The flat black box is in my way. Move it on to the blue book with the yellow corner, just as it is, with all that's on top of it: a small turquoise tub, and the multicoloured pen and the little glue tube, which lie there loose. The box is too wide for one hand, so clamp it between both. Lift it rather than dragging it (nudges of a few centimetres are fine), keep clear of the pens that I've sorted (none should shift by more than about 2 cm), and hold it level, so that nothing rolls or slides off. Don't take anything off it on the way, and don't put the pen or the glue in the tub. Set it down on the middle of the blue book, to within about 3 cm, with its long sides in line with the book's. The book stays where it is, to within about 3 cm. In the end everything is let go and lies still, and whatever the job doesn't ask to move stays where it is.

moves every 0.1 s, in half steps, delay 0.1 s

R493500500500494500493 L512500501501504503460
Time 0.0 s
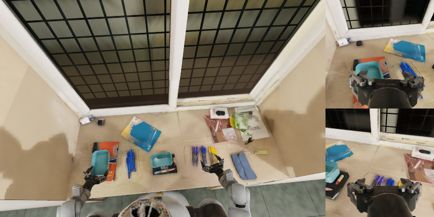C560 R569771315472560575594500535102e574728170 L398770301515559580598500482097e411720154

R486500500500488500493 L522502500501508506460
R474504499500476500495 L545502505502518508460e461466497
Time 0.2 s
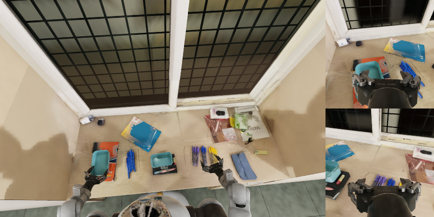C560 R568771315470560574593500538097e576728171 L400770301515559579598501480073e409719154

R465508498501468503500e577470522 L560504505501524513460e447462500
R462512498499464502500e586468530 L571506503503526514460
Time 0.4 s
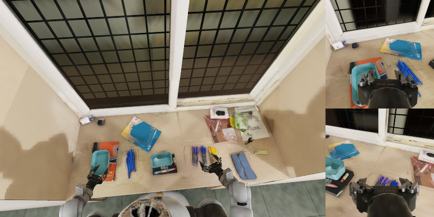C560 R564771315460558571588501548096e583726173 L406771301519559578596506472048e405716154

R460516494498462499500 L574506505503526514460
R458512498500462500500 L574508505503528514475
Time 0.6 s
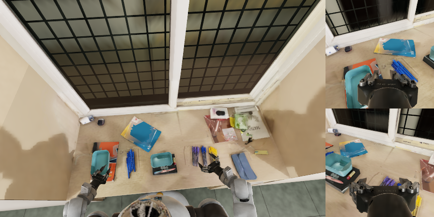C560 R559772315451559564580501560096e591723177 L413772302523560577592511463018e401714155

R460514499499462502500 L573508507503528514489
R461516500501462503500 L571510506503526514500e442490528
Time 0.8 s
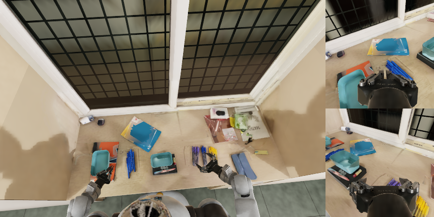C560 R555774314442559556571501571096e597723182 L420773302528561574587517454005e396713157

R461516500502462501500 L573508507504528515500e438492533
R460518499500464500500 L575510503503528514500
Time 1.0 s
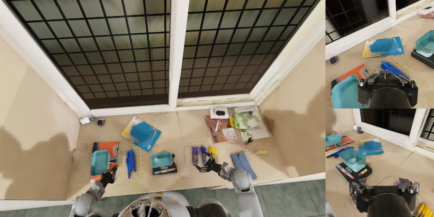C560 R550775314434558548560501580096e603722188 L427774303531562572581522446004e390713160

R460516499500464500500 L574510505503526514500
R460518499500462500500 L574512505503528514500
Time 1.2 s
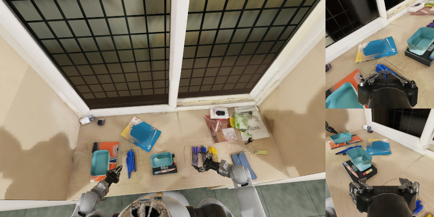C560 R545776314428558539549501587096e609722195 L435776303535563570574527439004e384713165

R461518500500462500500 L574512505503528514500
R461520500499462502500 L571514506504526515500
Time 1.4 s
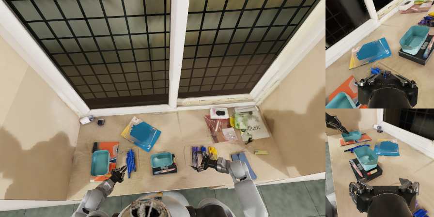C560 R541778313423558529536501593096e613722204 L442777304538565566566532432004e378715171

R460520502501462503500 L573514507503528514500
R463520501502464501500 L571514506503526514500
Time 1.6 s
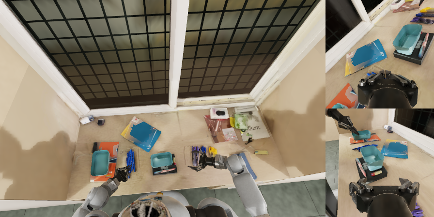C560 R537780313419557518522501598096e617722213 L450779304541566563557536426004e373718179

R466518501500468500500 L560514505504524512500
R476512503500476500500 L544512499500516507500
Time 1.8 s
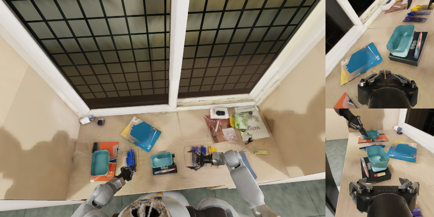C560 R533782312418556508510501599096e618723221 L456780305543567561548540422004e370722186

R481510504500482500500e508500552 L533512501500512507500
R484510501500484500500e509496547 L532510503501512506500
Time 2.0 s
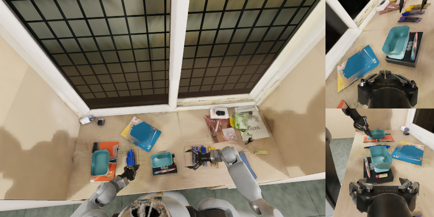C560 R531783312417556502503501600096e619724226 L460781305544568559544541420004e369724191

R486508500500484500500 L526510501501512506500e508528523
R487506501500488500500 L519510501501510506500e514528515
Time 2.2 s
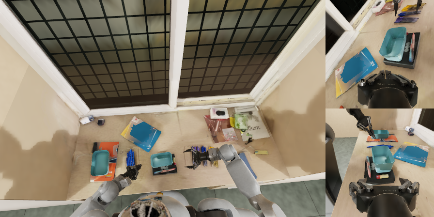C560 R529784312417556497498501600096e619724230 L462782305545569557539542418004e369727194

R489506502502490501500 L519508501499506504500
R492504502502494501500e507488525 L512506501
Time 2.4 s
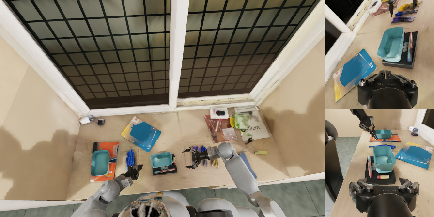C560 R528784312417556494494500600096e619725233 L464783305545569556536543417004e370729196

R493504503500496500500e512482525 L512504501500504500500
R497506498498494499500 L509504501499504502500e518520498
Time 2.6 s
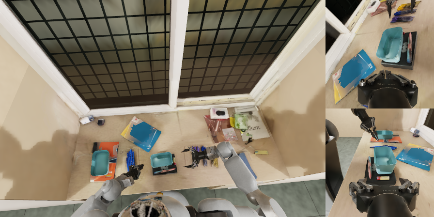C560 R527785313417556494493500600096e619724235 L465783305546569555535543417004e371730196

R494504498500492500500 L509504501501504503500e522526496
R493502500500494500500 L512502504502502501500
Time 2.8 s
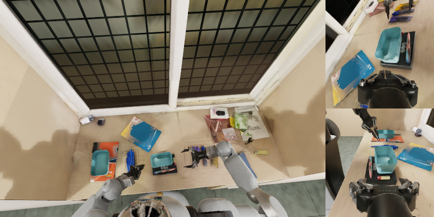C560 R527785312418556491490501599096e619724236 L466783306546570555533544416004e372732196

R492502502500494500500e505490521 L512506501501504503500
R496502502e507486517 L506504499
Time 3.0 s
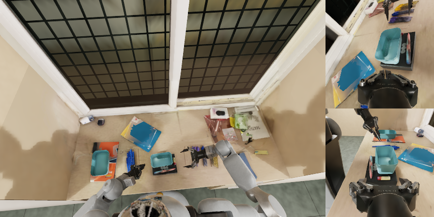C560 R526785312418556489488501599096e619724238 L468783306546570555532544416004e373733197

R502502501 Le512510494
Le514508490
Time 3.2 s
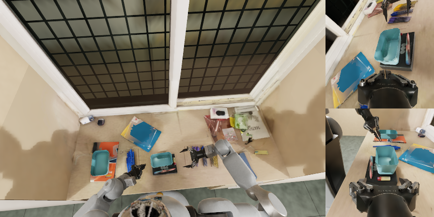C560 R526786312418556489487501599096e620723239 L467783306546570554531545416004e374734197

hold
hold
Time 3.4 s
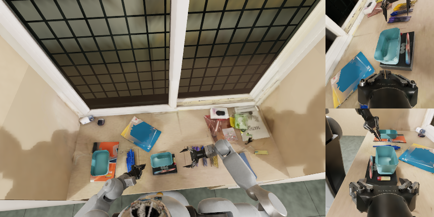C560 R526786312418556489487501599096e620723239 L467783306546570554531544416004e375734196

hold
R499512502 L505512503
R499522504 L511522505
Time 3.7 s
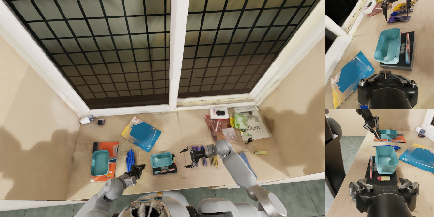C560 R526786312418556489487501599096e619724239 L468784306546570554531544416004e375735196

R491546503 L517546504e540530484
R484564501 L517564504e551534475
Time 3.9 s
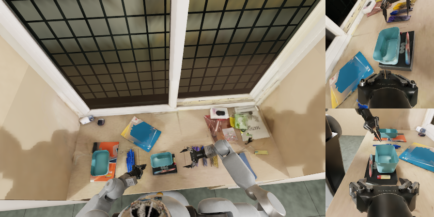C560 R525792313418556489487500599096e617727240 L470789307546570555531545416004e380739195

R484552499e489516512 L512560496
R486544500e491510513 L510552500
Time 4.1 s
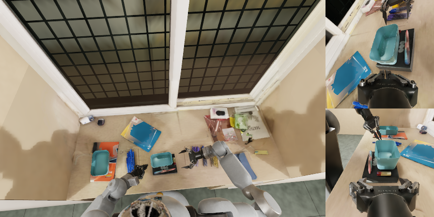C560 R523796312418556489487501599096e617728241 L471794307546570554531544416004e382740194

R488544499 L513546502
R485542497 L514544500e541522482
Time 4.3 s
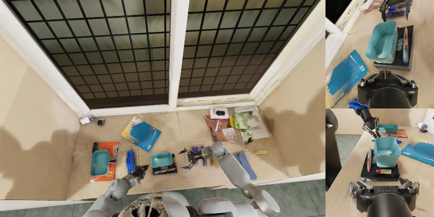C560 R522801312418556489487501599096e615730242 L472798307546570554531544416004e385742193

R488528499 L509532501e544520479
R490522500 L508526498
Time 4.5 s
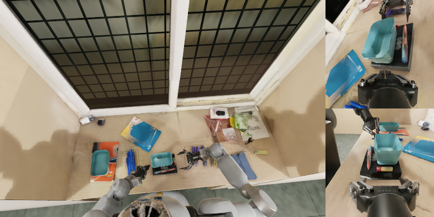C560 R521804312418556489487501599096e614731242 L474802307546570554531544416004e389744191

R490520500 L506522502
R488518499 L509518501
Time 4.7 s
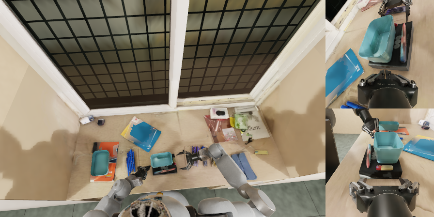C560 R520806312418556489487501599096e613733242 L474804307546570554531544416004e390745191

R493510500 L506510502e531512487
R490502500e503496507 L508502503e536514483
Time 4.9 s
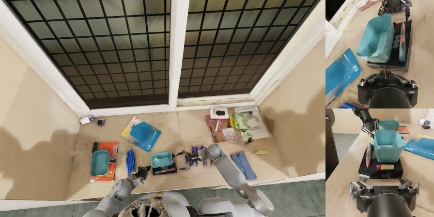C560 R520807312418556489487501599096e613733242 L475805307546570554531545416004e393746190

R490500500e504494508 L510500500
R491498499 L509500501
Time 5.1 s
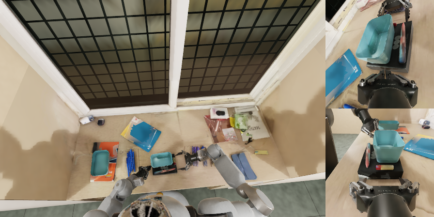C560 R518807312418556489487501599096e613733243 L476805307546570554531545416004e395747189

R489496498 L512498501
R488496499 L514496500e530512492
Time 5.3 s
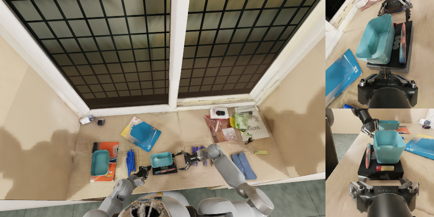C560 R518807312418556489487501599096e613733243 L476805308545571555531545416004e397748189

R488496499 L514496500e535512488
R488496499 L516494499
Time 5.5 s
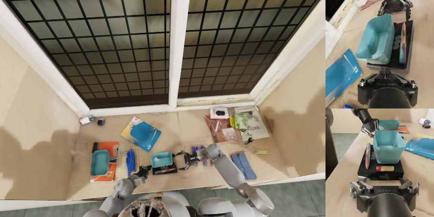C560 R518807312418557489488501599096e613733243 L476805308544571555532545416004e399748188

R489496498 L514494497
R489496498 L512496496
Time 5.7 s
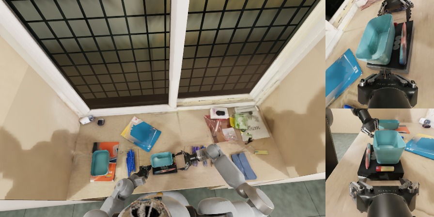C560 R518807312419557489488501599096e613733243 L476805308544571555532545416004e400749188

R489496498 L512496496
R491494499 L512494496
R491494499 L512494496
R491496499 L512494496
R491496499 L512494496
R488494496499498504500 L515494496
R482492495 L519492496499502494500
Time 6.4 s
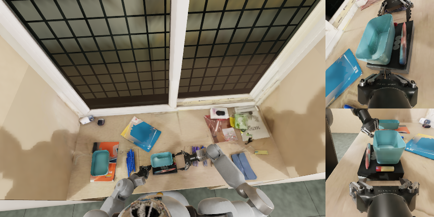C560 R518807312418557489487501599096e613733243 L476805308544571555532545416004e400749188

R476490496 L525492495499502494500
R473490493501498506500 L528490495500504493500e530508489
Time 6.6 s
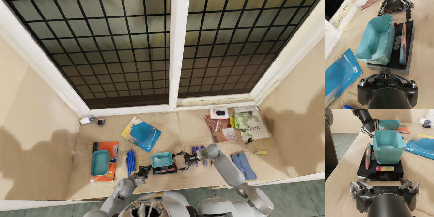C560 R518807312419557489488502599096e613733243 L476805308544571555532544416004e401749187

R468488493502498508500 L532490493500504493500e534508487
R468486490500498510500 L535488492500504493500
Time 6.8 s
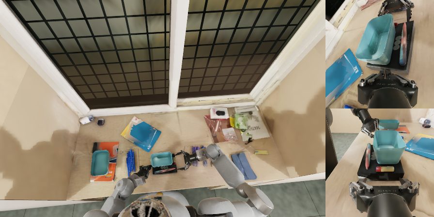C560 R517807312418557489488501599096e613733243 L476805309544571555532545417004e403749186

R468480490499498509500 L535480492500506493500
R468472493500498507500 L535474492501506491500
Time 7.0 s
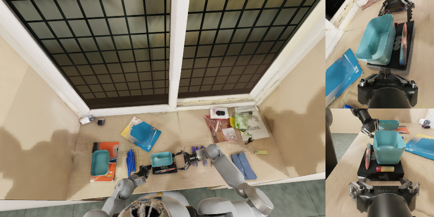C560 R517807312418556489488501599096e613733243 L476805309544571555532545417004e404750186

R470456491502496508500 L535458492501506491500e518504495
R472442491502496508500 L536444491501506491500e521506495
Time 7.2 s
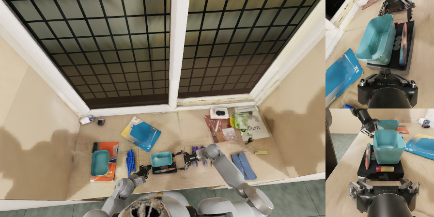C560 R517805312418556489488501599097e613732243 L476804309544571555532544416004e405750186

R474440492500496507500 L536438493501506491500
R472440491500496507500 L535440492500506493500
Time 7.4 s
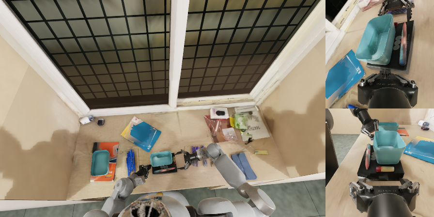C560 R517801312418557489488502599097e614731243 L476799308544571555533544416004e406750186

R472456491502496508500 L535456492503506492500
R472472491502496508500 L535472492503506492500e513502495
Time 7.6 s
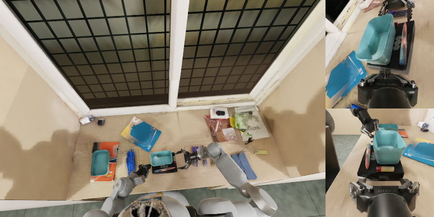C560 R517798313418556489488501599097e615730243 L476796309544571555533545417004e406750186

R472480488500496507500 L534482489500506493500e515504496
R472480488500498507500 L536482491500506493500
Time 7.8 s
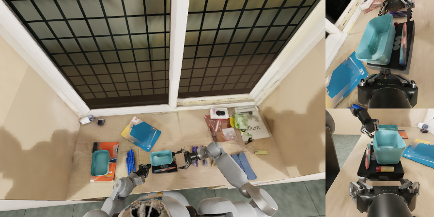C560 R517798313418556489488501599097e615729243 L476796309544571555533545417004e407750185

R472480488502498508500 L536482491501506491500
R474480489502496508500 L536482491501506491500
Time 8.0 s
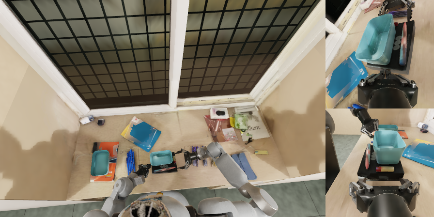C560 R517798312418556490488501599097e616729243 L476796309543571555533545417003e407751185

R472480491500496507500 L536482491501506491500
R472480491500496507500 L536482491501506491500
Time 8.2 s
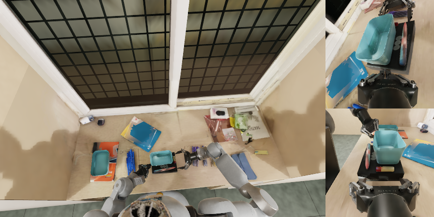C560 R517798312418557490488501599097e616729243 L476796309543571555533545417003e407750185

R474482489500496507500 L536482491501506491500
R474482489500496507500 L536482491500508493500
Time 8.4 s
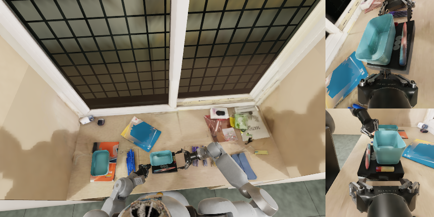C560 R517798312418557490488501599097e616729243 L476796309543571556533545417003e407750185

R472482491500496507500 L536482491500508493500
R474482489500496507500 L536482491501506491500
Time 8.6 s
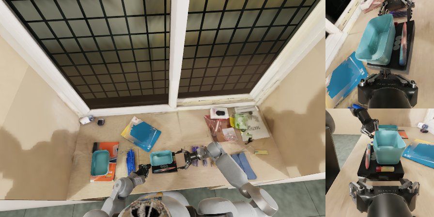C560 R517798313418557490488501599097e616729243 L476796309544571555532545417003e407751185

R472484488500498507500 L537484489501506491500
R472484488500498507500 L536482491501506491500
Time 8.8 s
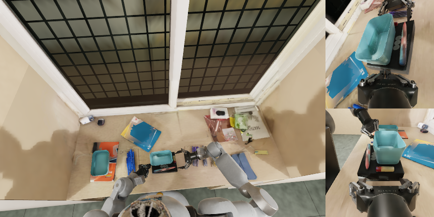C560 R517798313418557490488501599097e616729243 L476796309544571556533545417003e407751185

R472482488500496507500 L536482491498506492500
R474480489502496508500 L537484489498506492500
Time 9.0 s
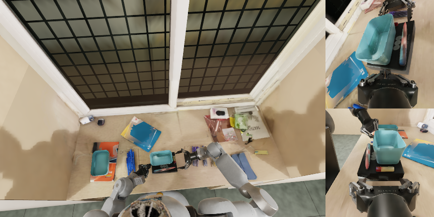C560 R517798312418557490488501599097e616729243 L476796309543571555533545417003e407751185

R474482489502496508500 L536482491501506491500
R474482489500496507500 L536482491501506491500
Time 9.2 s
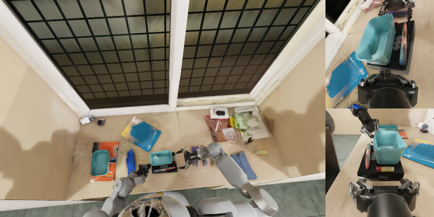C560 R517798313418556490488501599097e616729243 L476796309543571555533545417003e407751185

R474482489500496507500 L536482491501508491500
R474482489500496507500 L536482491501508491500
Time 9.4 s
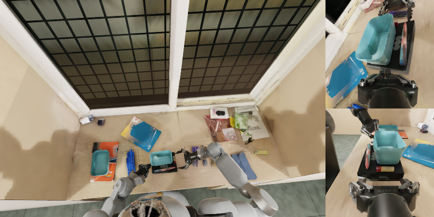C560 R517798313418557490488501599097e616729243 L476796309544571555533545417003e407751185

R474482489500496507500 L536482491500506493500
R474484489500496507500 L537484489500506493500
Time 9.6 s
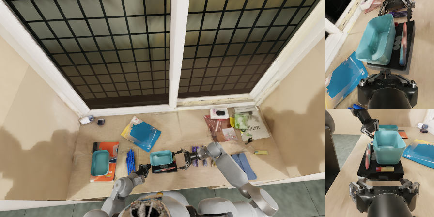C560 R517798313418557490488501599097e616729243 L476796309544571555533545417003e407751185

R472484488500498507500 L537484489501506491500
R472484488500498507500 L536482491501506491500
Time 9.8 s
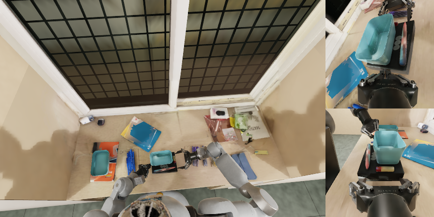C560 R517798313418557490488501599097e616729243 L476796309543571556533545417003e407751185

R474482489500496507500 L537484489500508493500
R474480489500496507500 L537482489500508493500
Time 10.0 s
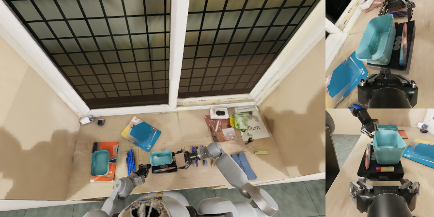C560 R517798312418557490488501599097e616729243 L476796309543571555533545417003e407751185

R474482489500496507500 L537482489501506491500
R474482489500496507500 L537484489500506490500
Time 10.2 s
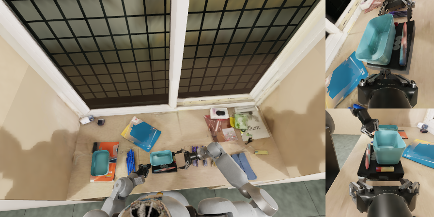C560 R517798313418557490488501599097e616729243 L476796309543571556533545417003e407751185

R474482489500496507500 L537484489500506490500
R474482489500496507500 L536482491500506493500
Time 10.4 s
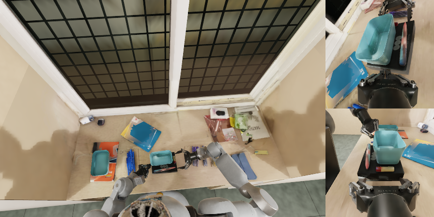C560 R517798313418557490488501599097e616729243 L476796309544571555533545417003e407750185

R474484489500496507500 L536484491500508493500
R474484489500496507500 L536484491501508491500
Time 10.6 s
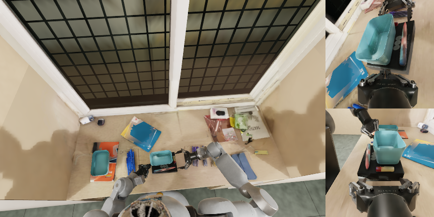C560 R517798313418557490488501599097e616729243 L476796309544571555533545417003e407751185

R474484489500498507500 L537484489501506491500
R467482492500498507500 L532484496500508493500
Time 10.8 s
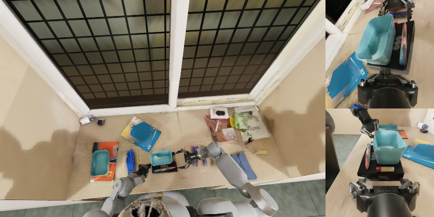C560 R517798313418557490488501599097e616729243 L476796309544571556533545417003e407751186

R461480497500500507500 L529482503498512492500
R449476511502504508500 L517482521498516492500
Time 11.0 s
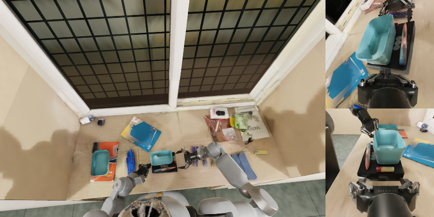C560 R516798314418557491490502600097e615730243 L475795311545571554531544416003e406752189

R440476520502508508500 L509482533500520493500e491522552
R433474527502510508500 L502484543500522493500e486522563
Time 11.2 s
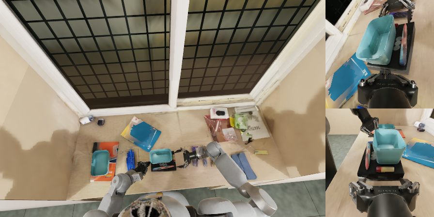C560 R514798316418557494494502600097e614731243 L473794315547571552527545415003e405754193

R430472532502512508500 L497486547500524493500
R440470520503506509500 L508490527500518493500
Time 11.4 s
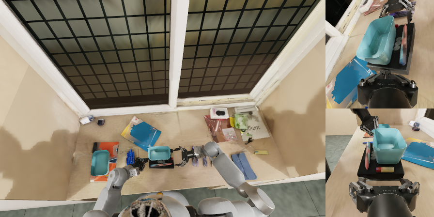C560 R510798320418558499500502600097e613733244 L470794322551570550522545414003e403755200

R440470520503506509500 L509492526497518493500
R436474526502510508500 L505492535497522493500
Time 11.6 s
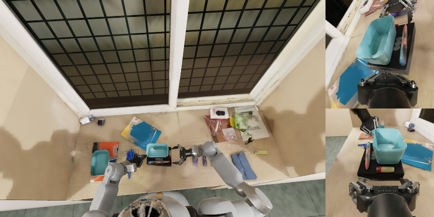C560 R508798323418558501503502600097e611735244 L468794325553571547519544412003e400756206

R438468523503506509500 L506490531500518493500
R439468521504506508500 L507496525497518493500
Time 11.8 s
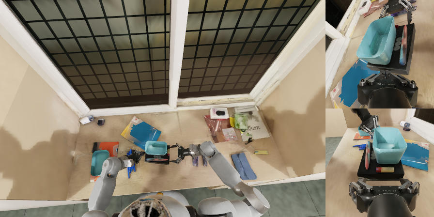C560 R505798326418557506508502600097e609737245 L464793331555570546515545412003e398757212

R433470529503510507500 L503496534497522493500
R437468524503506509500 L507494529499518494500
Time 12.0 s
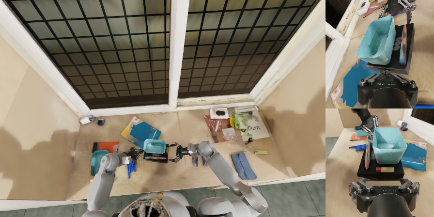C560 R502798330419558510513502599097e608739246 L461793336557570543510545411003e396757218

R439468526505506511500 L509498526497518493500
R435472531503510509500 L508498535497522493500e467484572
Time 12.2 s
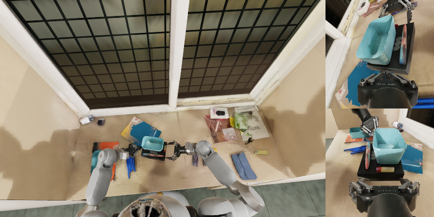C560 R499797333419558512516501599097e605741247 L459793340559570540507545411003e394756225

R441472525503508509500 L511496527497516493500e466480557
R441472525504506508500 L510502524497518493500
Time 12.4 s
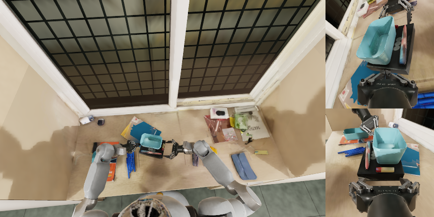C560 R495797336419557517521501598097e603743247 L455792346560570538504545411003e391754231

R436474533503510507500 L509504533497522493500
R440470527503508509500e460532509 L512500525496518495500
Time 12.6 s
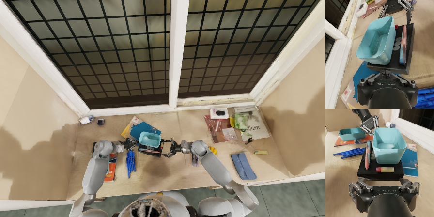C560 R492798340421558520526501597097e600745248 L453793351562570535499546411003e389753236

R441472525504508508500e458532508 L513506524496518495500e480476557
R436474533503510507500 L511508534497522493500e477468569
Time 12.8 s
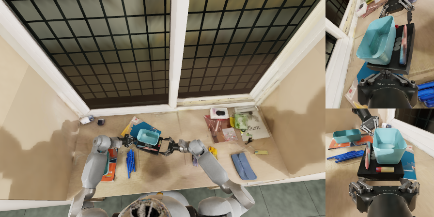C560 R490798342422558523529501596097e596748249 L451793355563570532495545411003e387750243

R439470528503506509500 L512506525497518493500
R439470528503506509500 L510512524496516495500
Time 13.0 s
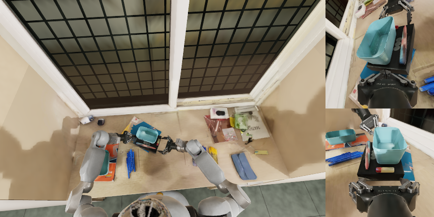C560 R486798346423557527533501594097e593750250 L448793361565570530491546412003e386748249

R435476535504510508500 L509512533496520495500
R442472531506508509500 L515506527497516493500e495470560
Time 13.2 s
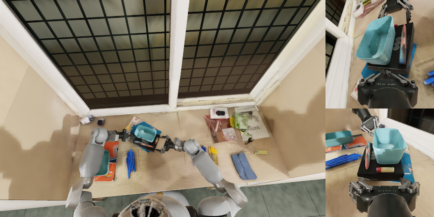C560 R482799349424557530538501593097e590752251 L445794365566570526486546412003e385745255

R443474529504508508500 L517512524497516493500e493466559
R440476531504508508500 L513516526498520496500
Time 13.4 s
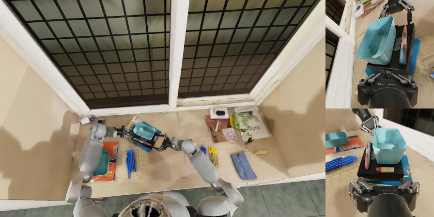C560 R480800352425558533542501591097e586754252 L443795369567570524483546413003e385742261

R438472533506508509500 L511514527496516495500
R458470519505502506500 L526510508495510494500
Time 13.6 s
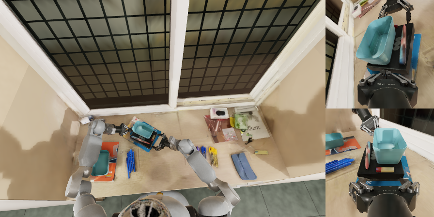C560 R476801355426557537545501589097e583756252 L440796374568570521479546414003e385739267

R460470516505502506500 L528512502496510495500e501480530
R459472520504502508500 L529508508499512494500e499474536
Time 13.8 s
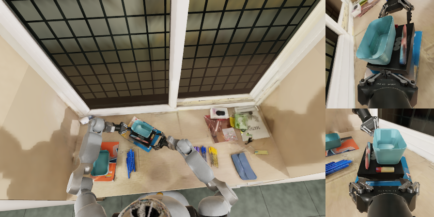C560 R476801356428558538547501588097e581757253 L440797375568570520479545413003e386737270

R456470518504502508500 L522508508498512496500
R460468516504502508500 L524508504498510496500
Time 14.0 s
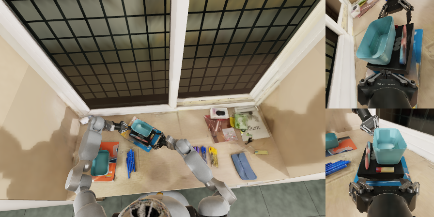C560 R473802357428557539549501587097e579758253 L438797378569571518476545414003e386734274

R463468515507500507500 L529506503499508494500
R466468513505500506500e490500515 L532506500499508494500e504484519
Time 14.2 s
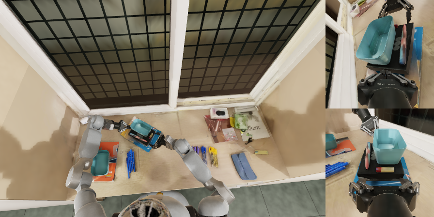C560 R473802358428557540549501587097e578758254 L437798379569570517476545414003e386733276

R466468513505500506500 L533504498498508496500e501482520
R465466512506498509500 L528504498498510496500
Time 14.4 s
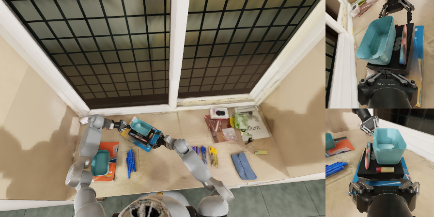C560 R472803359429558541550501586097e578758254 L437798380569571517475545414003e386731278

R465466512506500509500 L528504498499508494500
R466466513506500509500 L530504499499508494500
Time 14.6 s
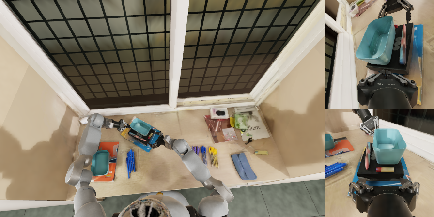C560 R471803360429557541551501586097e577758255 L436799381569570516474545414003e387730280

R469466510505498506500 L534502497501508496500
R474466509505498506500 L536500493501506496500e503496507
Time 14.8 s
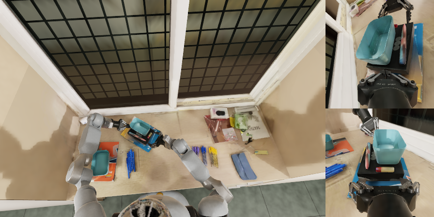C560 R471803360429557541551501586097e576758255 L436799381569570515473545415003e387729280

R474464509505498506500 L537498492501506496500e499496504
R474464506506498509500 L536496491498506496500
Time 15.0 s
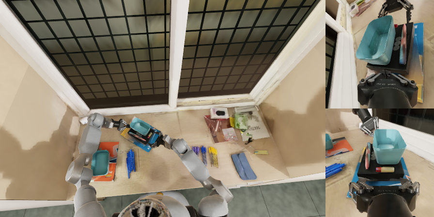C560 R471803360430558541551501586097e576758255 L436800381569570516474545415003e387729280

R474462506506498509500 L536496491499506494500
R472462505506498509500 L536496491501506496500
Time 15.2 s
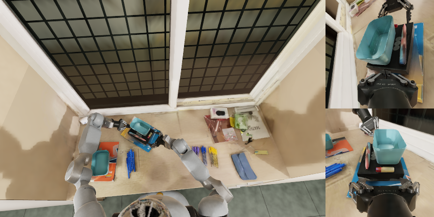C560 R471803360429557542551501586097e576758255 L436799381569571515473545414003e386728281

R472464505505498506500 L536498491501506496500
R472464505505498506500 L536498491501506496500
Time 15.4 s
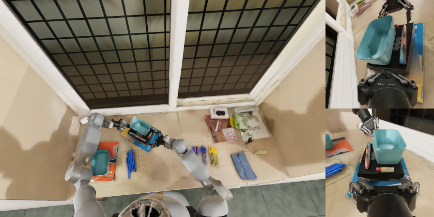C560 R471803360430558542552501586097e576759255 L436799381569571515474545415003e386728281

R472462505506496509500 L534498489501506496500
R473462508506496509500 L534498489499506494500
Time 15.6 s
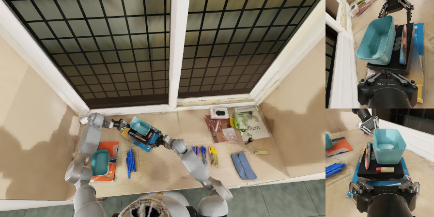C560 R471803360429557542551501586097e576759255 L436799381569570516474545415003e386729280

R474462506505498506500 L534498489499506494500
R474462506505498506500 L536498491501506496500
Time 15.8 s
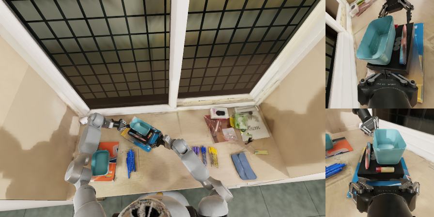C560 R471803360429558541551501586097e576759255 L436799381569570515474545414003e386729280

R473462508507498507500 L536498491501506496500
R473462508507496507500 L536498491501506496500
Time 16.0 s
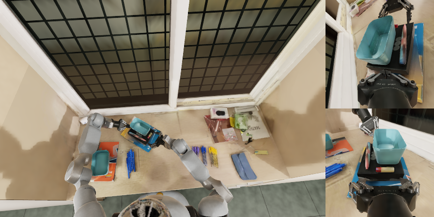C560 R471803360430558542552501586097e576759255 L436799381569570516474545415003e386729280

R474462506506496509500 L536498491501506496500
R474462506506498509500 L536498491501506496500
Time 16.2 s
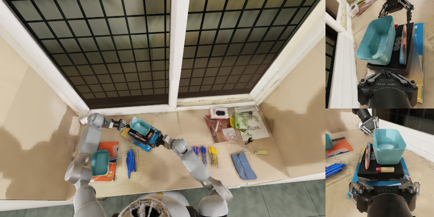C560 R471803360430558541551501586097e576759255 L436800381569570516474545415003e386729280

R474462506507498507500 L536496491501506496500
R474462506507496507500 L536496491498506496500
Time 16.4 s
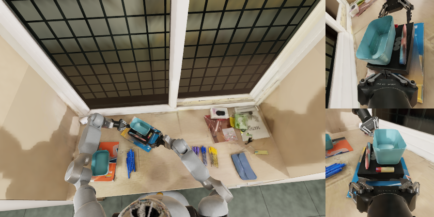C560 R471804360430558542552501586097e576759255 L436799381569570516474545415003e386729280

R473460508507496507500 L536498491498506496500
R473462508505498506500 L536498491501506496500
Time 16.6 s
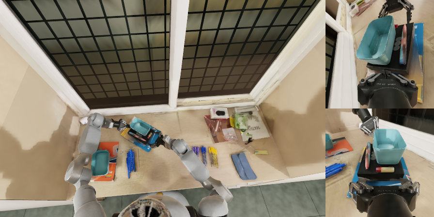C560 R471803360429557542551501586097e576759255 L436799381569571515474544414003e386729280

R475464507505498506500 L537498492501506496500
R474462506507498507500 L536498491501506496500
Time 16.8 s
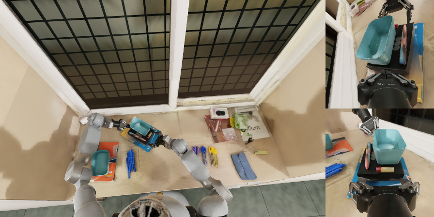C560 R471804360430558542552501586097e576759255 L436799381569570516474545414003e386729280

R474462506506496509500 L536498491501506496500
R474462506506496509500 L536498491501506496500
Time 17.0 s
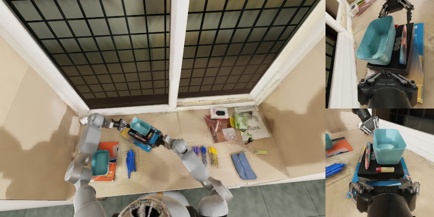C560 R471803360430558542552501586097e576759255 L436799381569571516474545415003e386729280

R474462506507498507500 L536498491499506494500
R473460508507498507500 L536496491499506494500
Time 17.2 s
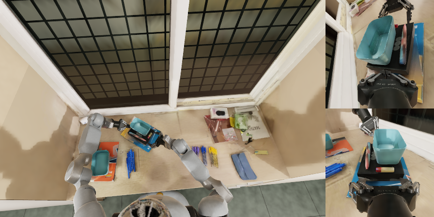C560 R471804360429557542551501586097e576759255 L436800381569570516474545414003e386729280

R474462506505496506500 L536496491501506496500
R474462506505496506500 L536496491501508496500
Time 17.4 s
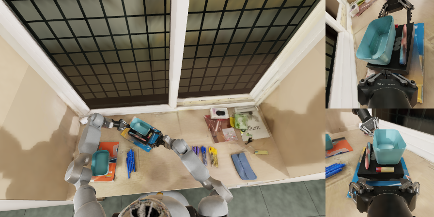C560 R471803360430558542551501586097e576759255 L436800381569570516474545414003e386729280

R474462506507498507500 L536496491501508496500
R474462506506498509500 L536498491499506494500
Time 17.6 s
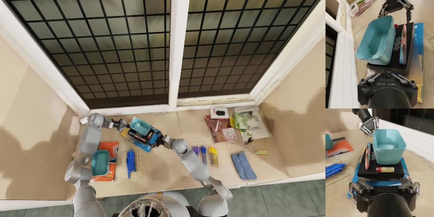C560 R471803360430558541551501586097e576758255 L436799381569570516473545415003e386729280

R471468507506498509500 L538504490499506494500
R470472508506496509500 L541508490501506496500
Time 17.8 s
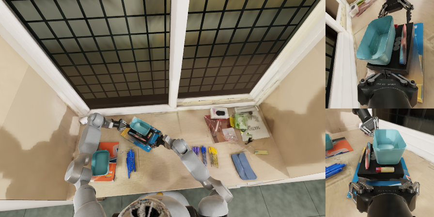C560 R471803360429557542551501586097e576759255 L436800381569570515474545414003e386729280

R470474508507496507500 L543508491501508496500
R471476507505498506500 L544508489501508496500
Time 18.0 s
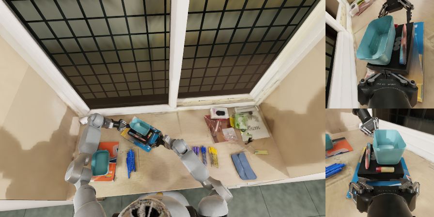C560 R471805360429557541551501586097e576759255 L436801381569570516474545415003e386729280

R468474507504498508500 L543506491501506496500e504498505
R469470506506496509500 L543506491501506496500e503496507
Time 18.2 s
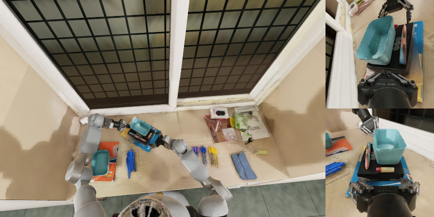C560 R471806360430558542552501586097e576759255 L436802382569571516474545415003e386728281

R469466506506496509500 L540504488501508496500
R472470502506498509500 L541504490499508494500
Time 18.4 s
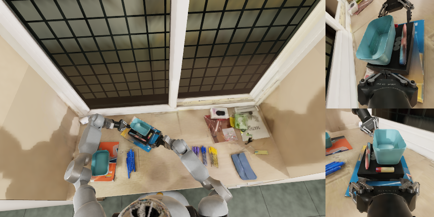C560 R471806360429557542551501586097e576759255 L436802382569571516474545415003e386728281

R472468502507498507500 L541502490499508494500
R472468502505496506500e498498511 L541500490499508494500
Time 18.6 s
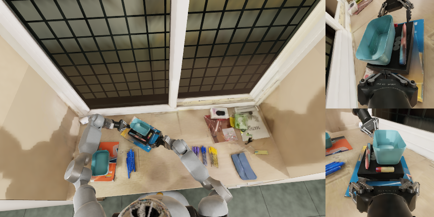C560 R471806360429557542552501586097e576759255 L436803382569571516474545415003e386728281

R472468502504496508500e498498511 L541498490499508494500
R474468502504496508500 L543496491499506494500
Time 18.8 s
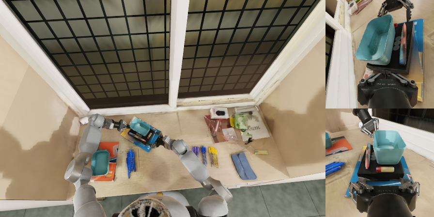C560 R470806360429557542551501586097e576759255 L435803382569571516473545415003e386728281

R476468503505498506500 L545494492501506496500
R476468503505498506500 L545494492502508494500
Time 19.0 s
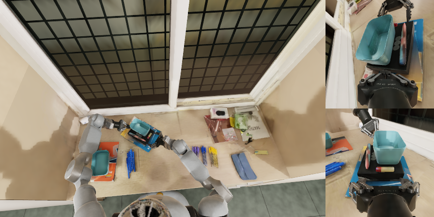C560 R471806360429556542551501586097e576758255 L436803382568571516474544414003e386728281

R474468502505496506500 L543494491502508494500
R473468503505496506500 L541496490500508493500
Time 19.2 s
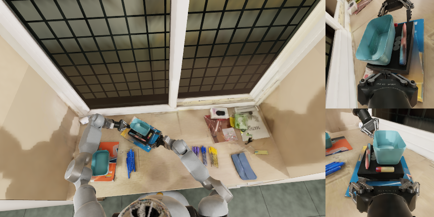C560 R471806360429556542551501586097e576758255 L436803382569571516473545415003e386728281

R473468503505496506500 L541496490499506494500
R473468503504496508500 L541496490501506496500
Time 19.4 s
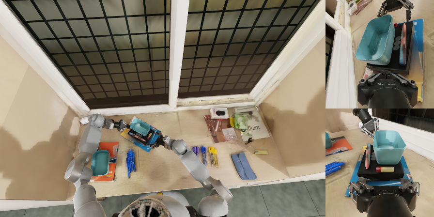C560 R471806360429556542551501586097e576758255 L436803382569571516473545415003e386728281

R473468503504498508500 L543496491501508496500
R473468503505498506500 L543496491502508494500
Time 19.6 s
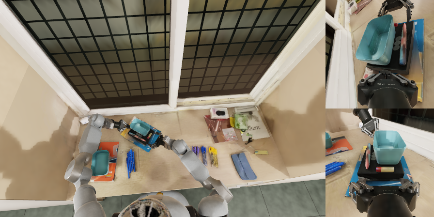C560 R471806360429556542551501586097e576758255 L436803382568571516473545415003e386728281

R473468503505498506500 L543496491500508493500
R473468503503498507500 L543496491499506494500
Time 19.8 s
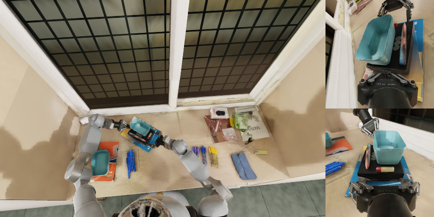C560 R471806360429556542551501586097e576758255 L436803382569571516473545415003e386728281

R473468503503496507500 L543496491499506494500
R473468503505496506500 L543494491501508496500
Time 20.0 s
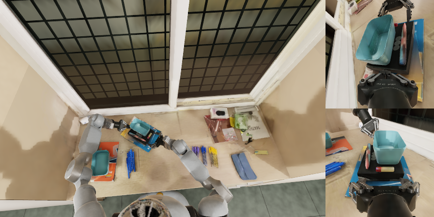C560 R471806360429557542551501586097e576758255 L436803382569571516474545414003e386728281

R475468505505498506500 L543494491502508494500
R474468502505498506500 L543494491502508494500
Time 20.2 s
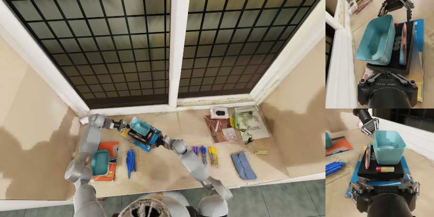C560 R471806360429557542551501586097e576758255 L436803382569571516474545415003e386728281

R474468502505498506500 L543494491501508496500
R473468503504496508500 L541496490501508496500
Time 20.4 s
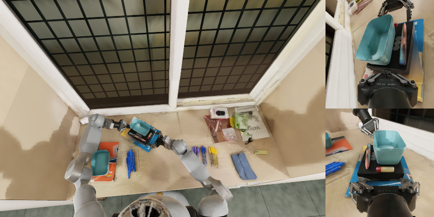C560 R471806360429557542552501586097e576758255 L436803382569571516473545415003e386728281

R473468503504496508500 L541496490501508496500
R473468503505496506500 L541496490501508496500
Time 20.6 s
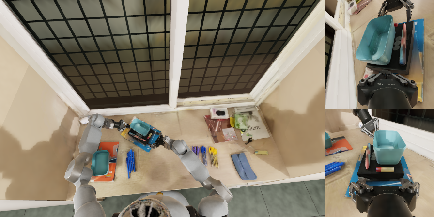C560 R471806360429557542551501586097e576758255 L436803382569571516473545415003e386728281

R473468503505498506500 L543494491502508494500
R473468503505498506500 L543494491502508494500
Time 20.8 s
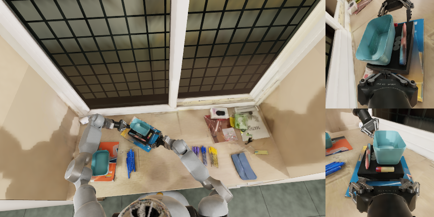C560 R471806360429557542551501586097e576758255 L436803382569571516473545415003e386728281

R484476499504498505500 L528496495501506496500
R492484497502498504500 L514498500499502497500
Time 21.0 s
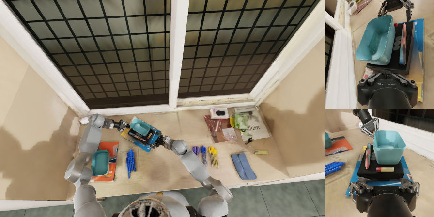C560 R471806360429557542551501586097e576758255 L436803382569571516473545415003e386728282

R505492493500498500500 L498498506500500500500
R514500490498500499500 L481496514502498501500
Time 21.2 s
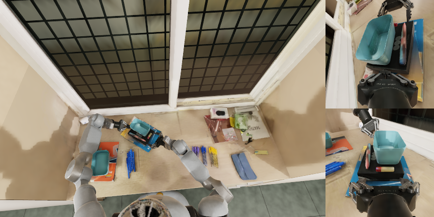C560 R471805359429556542551501586097e577758254 L435803382569571516473545415003e387727282

R522494486 L470490511
R530488482 L463484508
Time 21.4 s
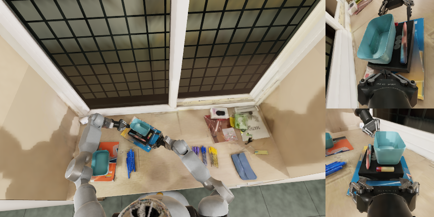C560 R473805358429557542551501586096e579758253 L434803383569571516473545415003e387726283

R536460479 L458460500500498500540
R538438477 L455438495500498500540
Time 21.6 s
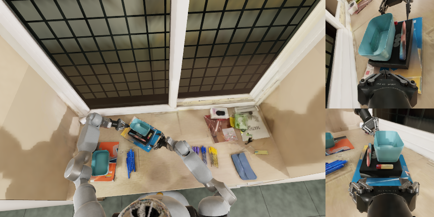C560 R477802356429557541551502586096e582757251 L430800383569571516473545415014e385725282

R534420479 L456422494502500501540
R532414478 L465414495502500501540e453460484
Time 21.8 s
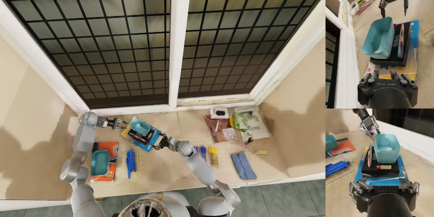C560 R481793353429557541552502586096e587754249 L424790382569571516474545414051e379721280

R524426483e541476497 L472426498503500499540e459458489
R518440488e537476503 L477444494502502501537
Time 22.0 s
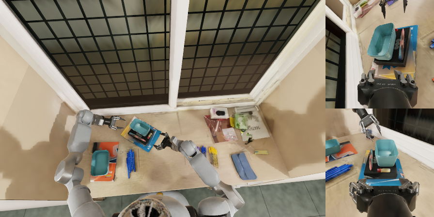C560 R483787352429557541552502586096e590753249 L421784382569571517474546415073e377719279

R509468494 L490474493499500502522
R503486499 L497490501500500500510
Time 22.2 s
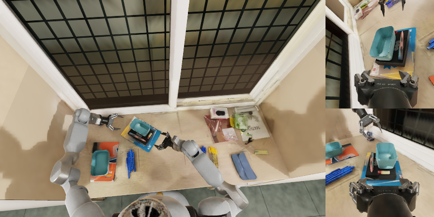C560 R484783351429557542551501586096e593751249 L420781381568571516474545415094e375717278

hold
hold
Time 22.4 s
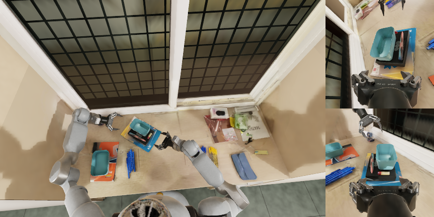C560 R484783351429557542551501586096e593751249 L420781381568571516474545415095e375717278

hold
hold
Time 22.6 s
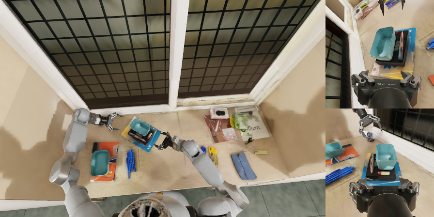C560 R484783351429557542551501586096e593751249 L420781381569571516474545415095e375717279

hold
hold
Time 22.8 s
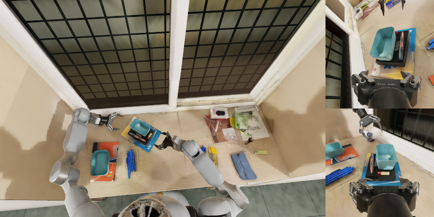C560 R484783351429557542551501586096e593751249 L420781381569571516474545415095e375717279

hold
hold
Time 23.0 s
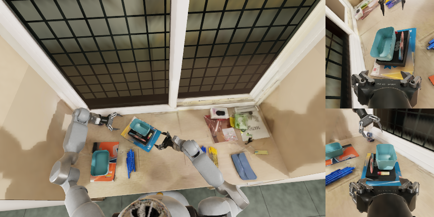C560 R484783351429557542551501586096e593751249 L420781381569571516474545415095e375717279

hold
hold
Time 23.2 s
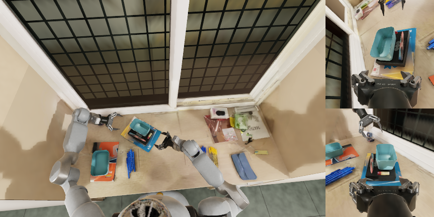C560 R484783351429557542551501586096e593751249 L420781381569571516474545415095e375717279

hold
hold
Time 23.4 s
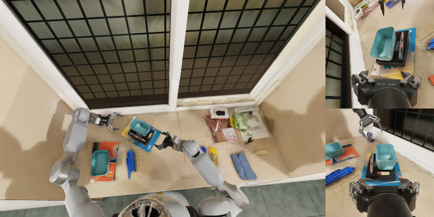C560 R484783351429557542551501586096e593751249 L420781381569571516474545415095e375717279

hold
hold
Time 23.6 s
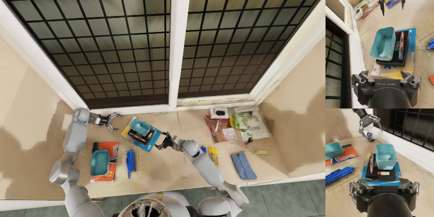C560 R484783351429557542551501586096e593751249 L420781381569571516474545415095e375717279

done
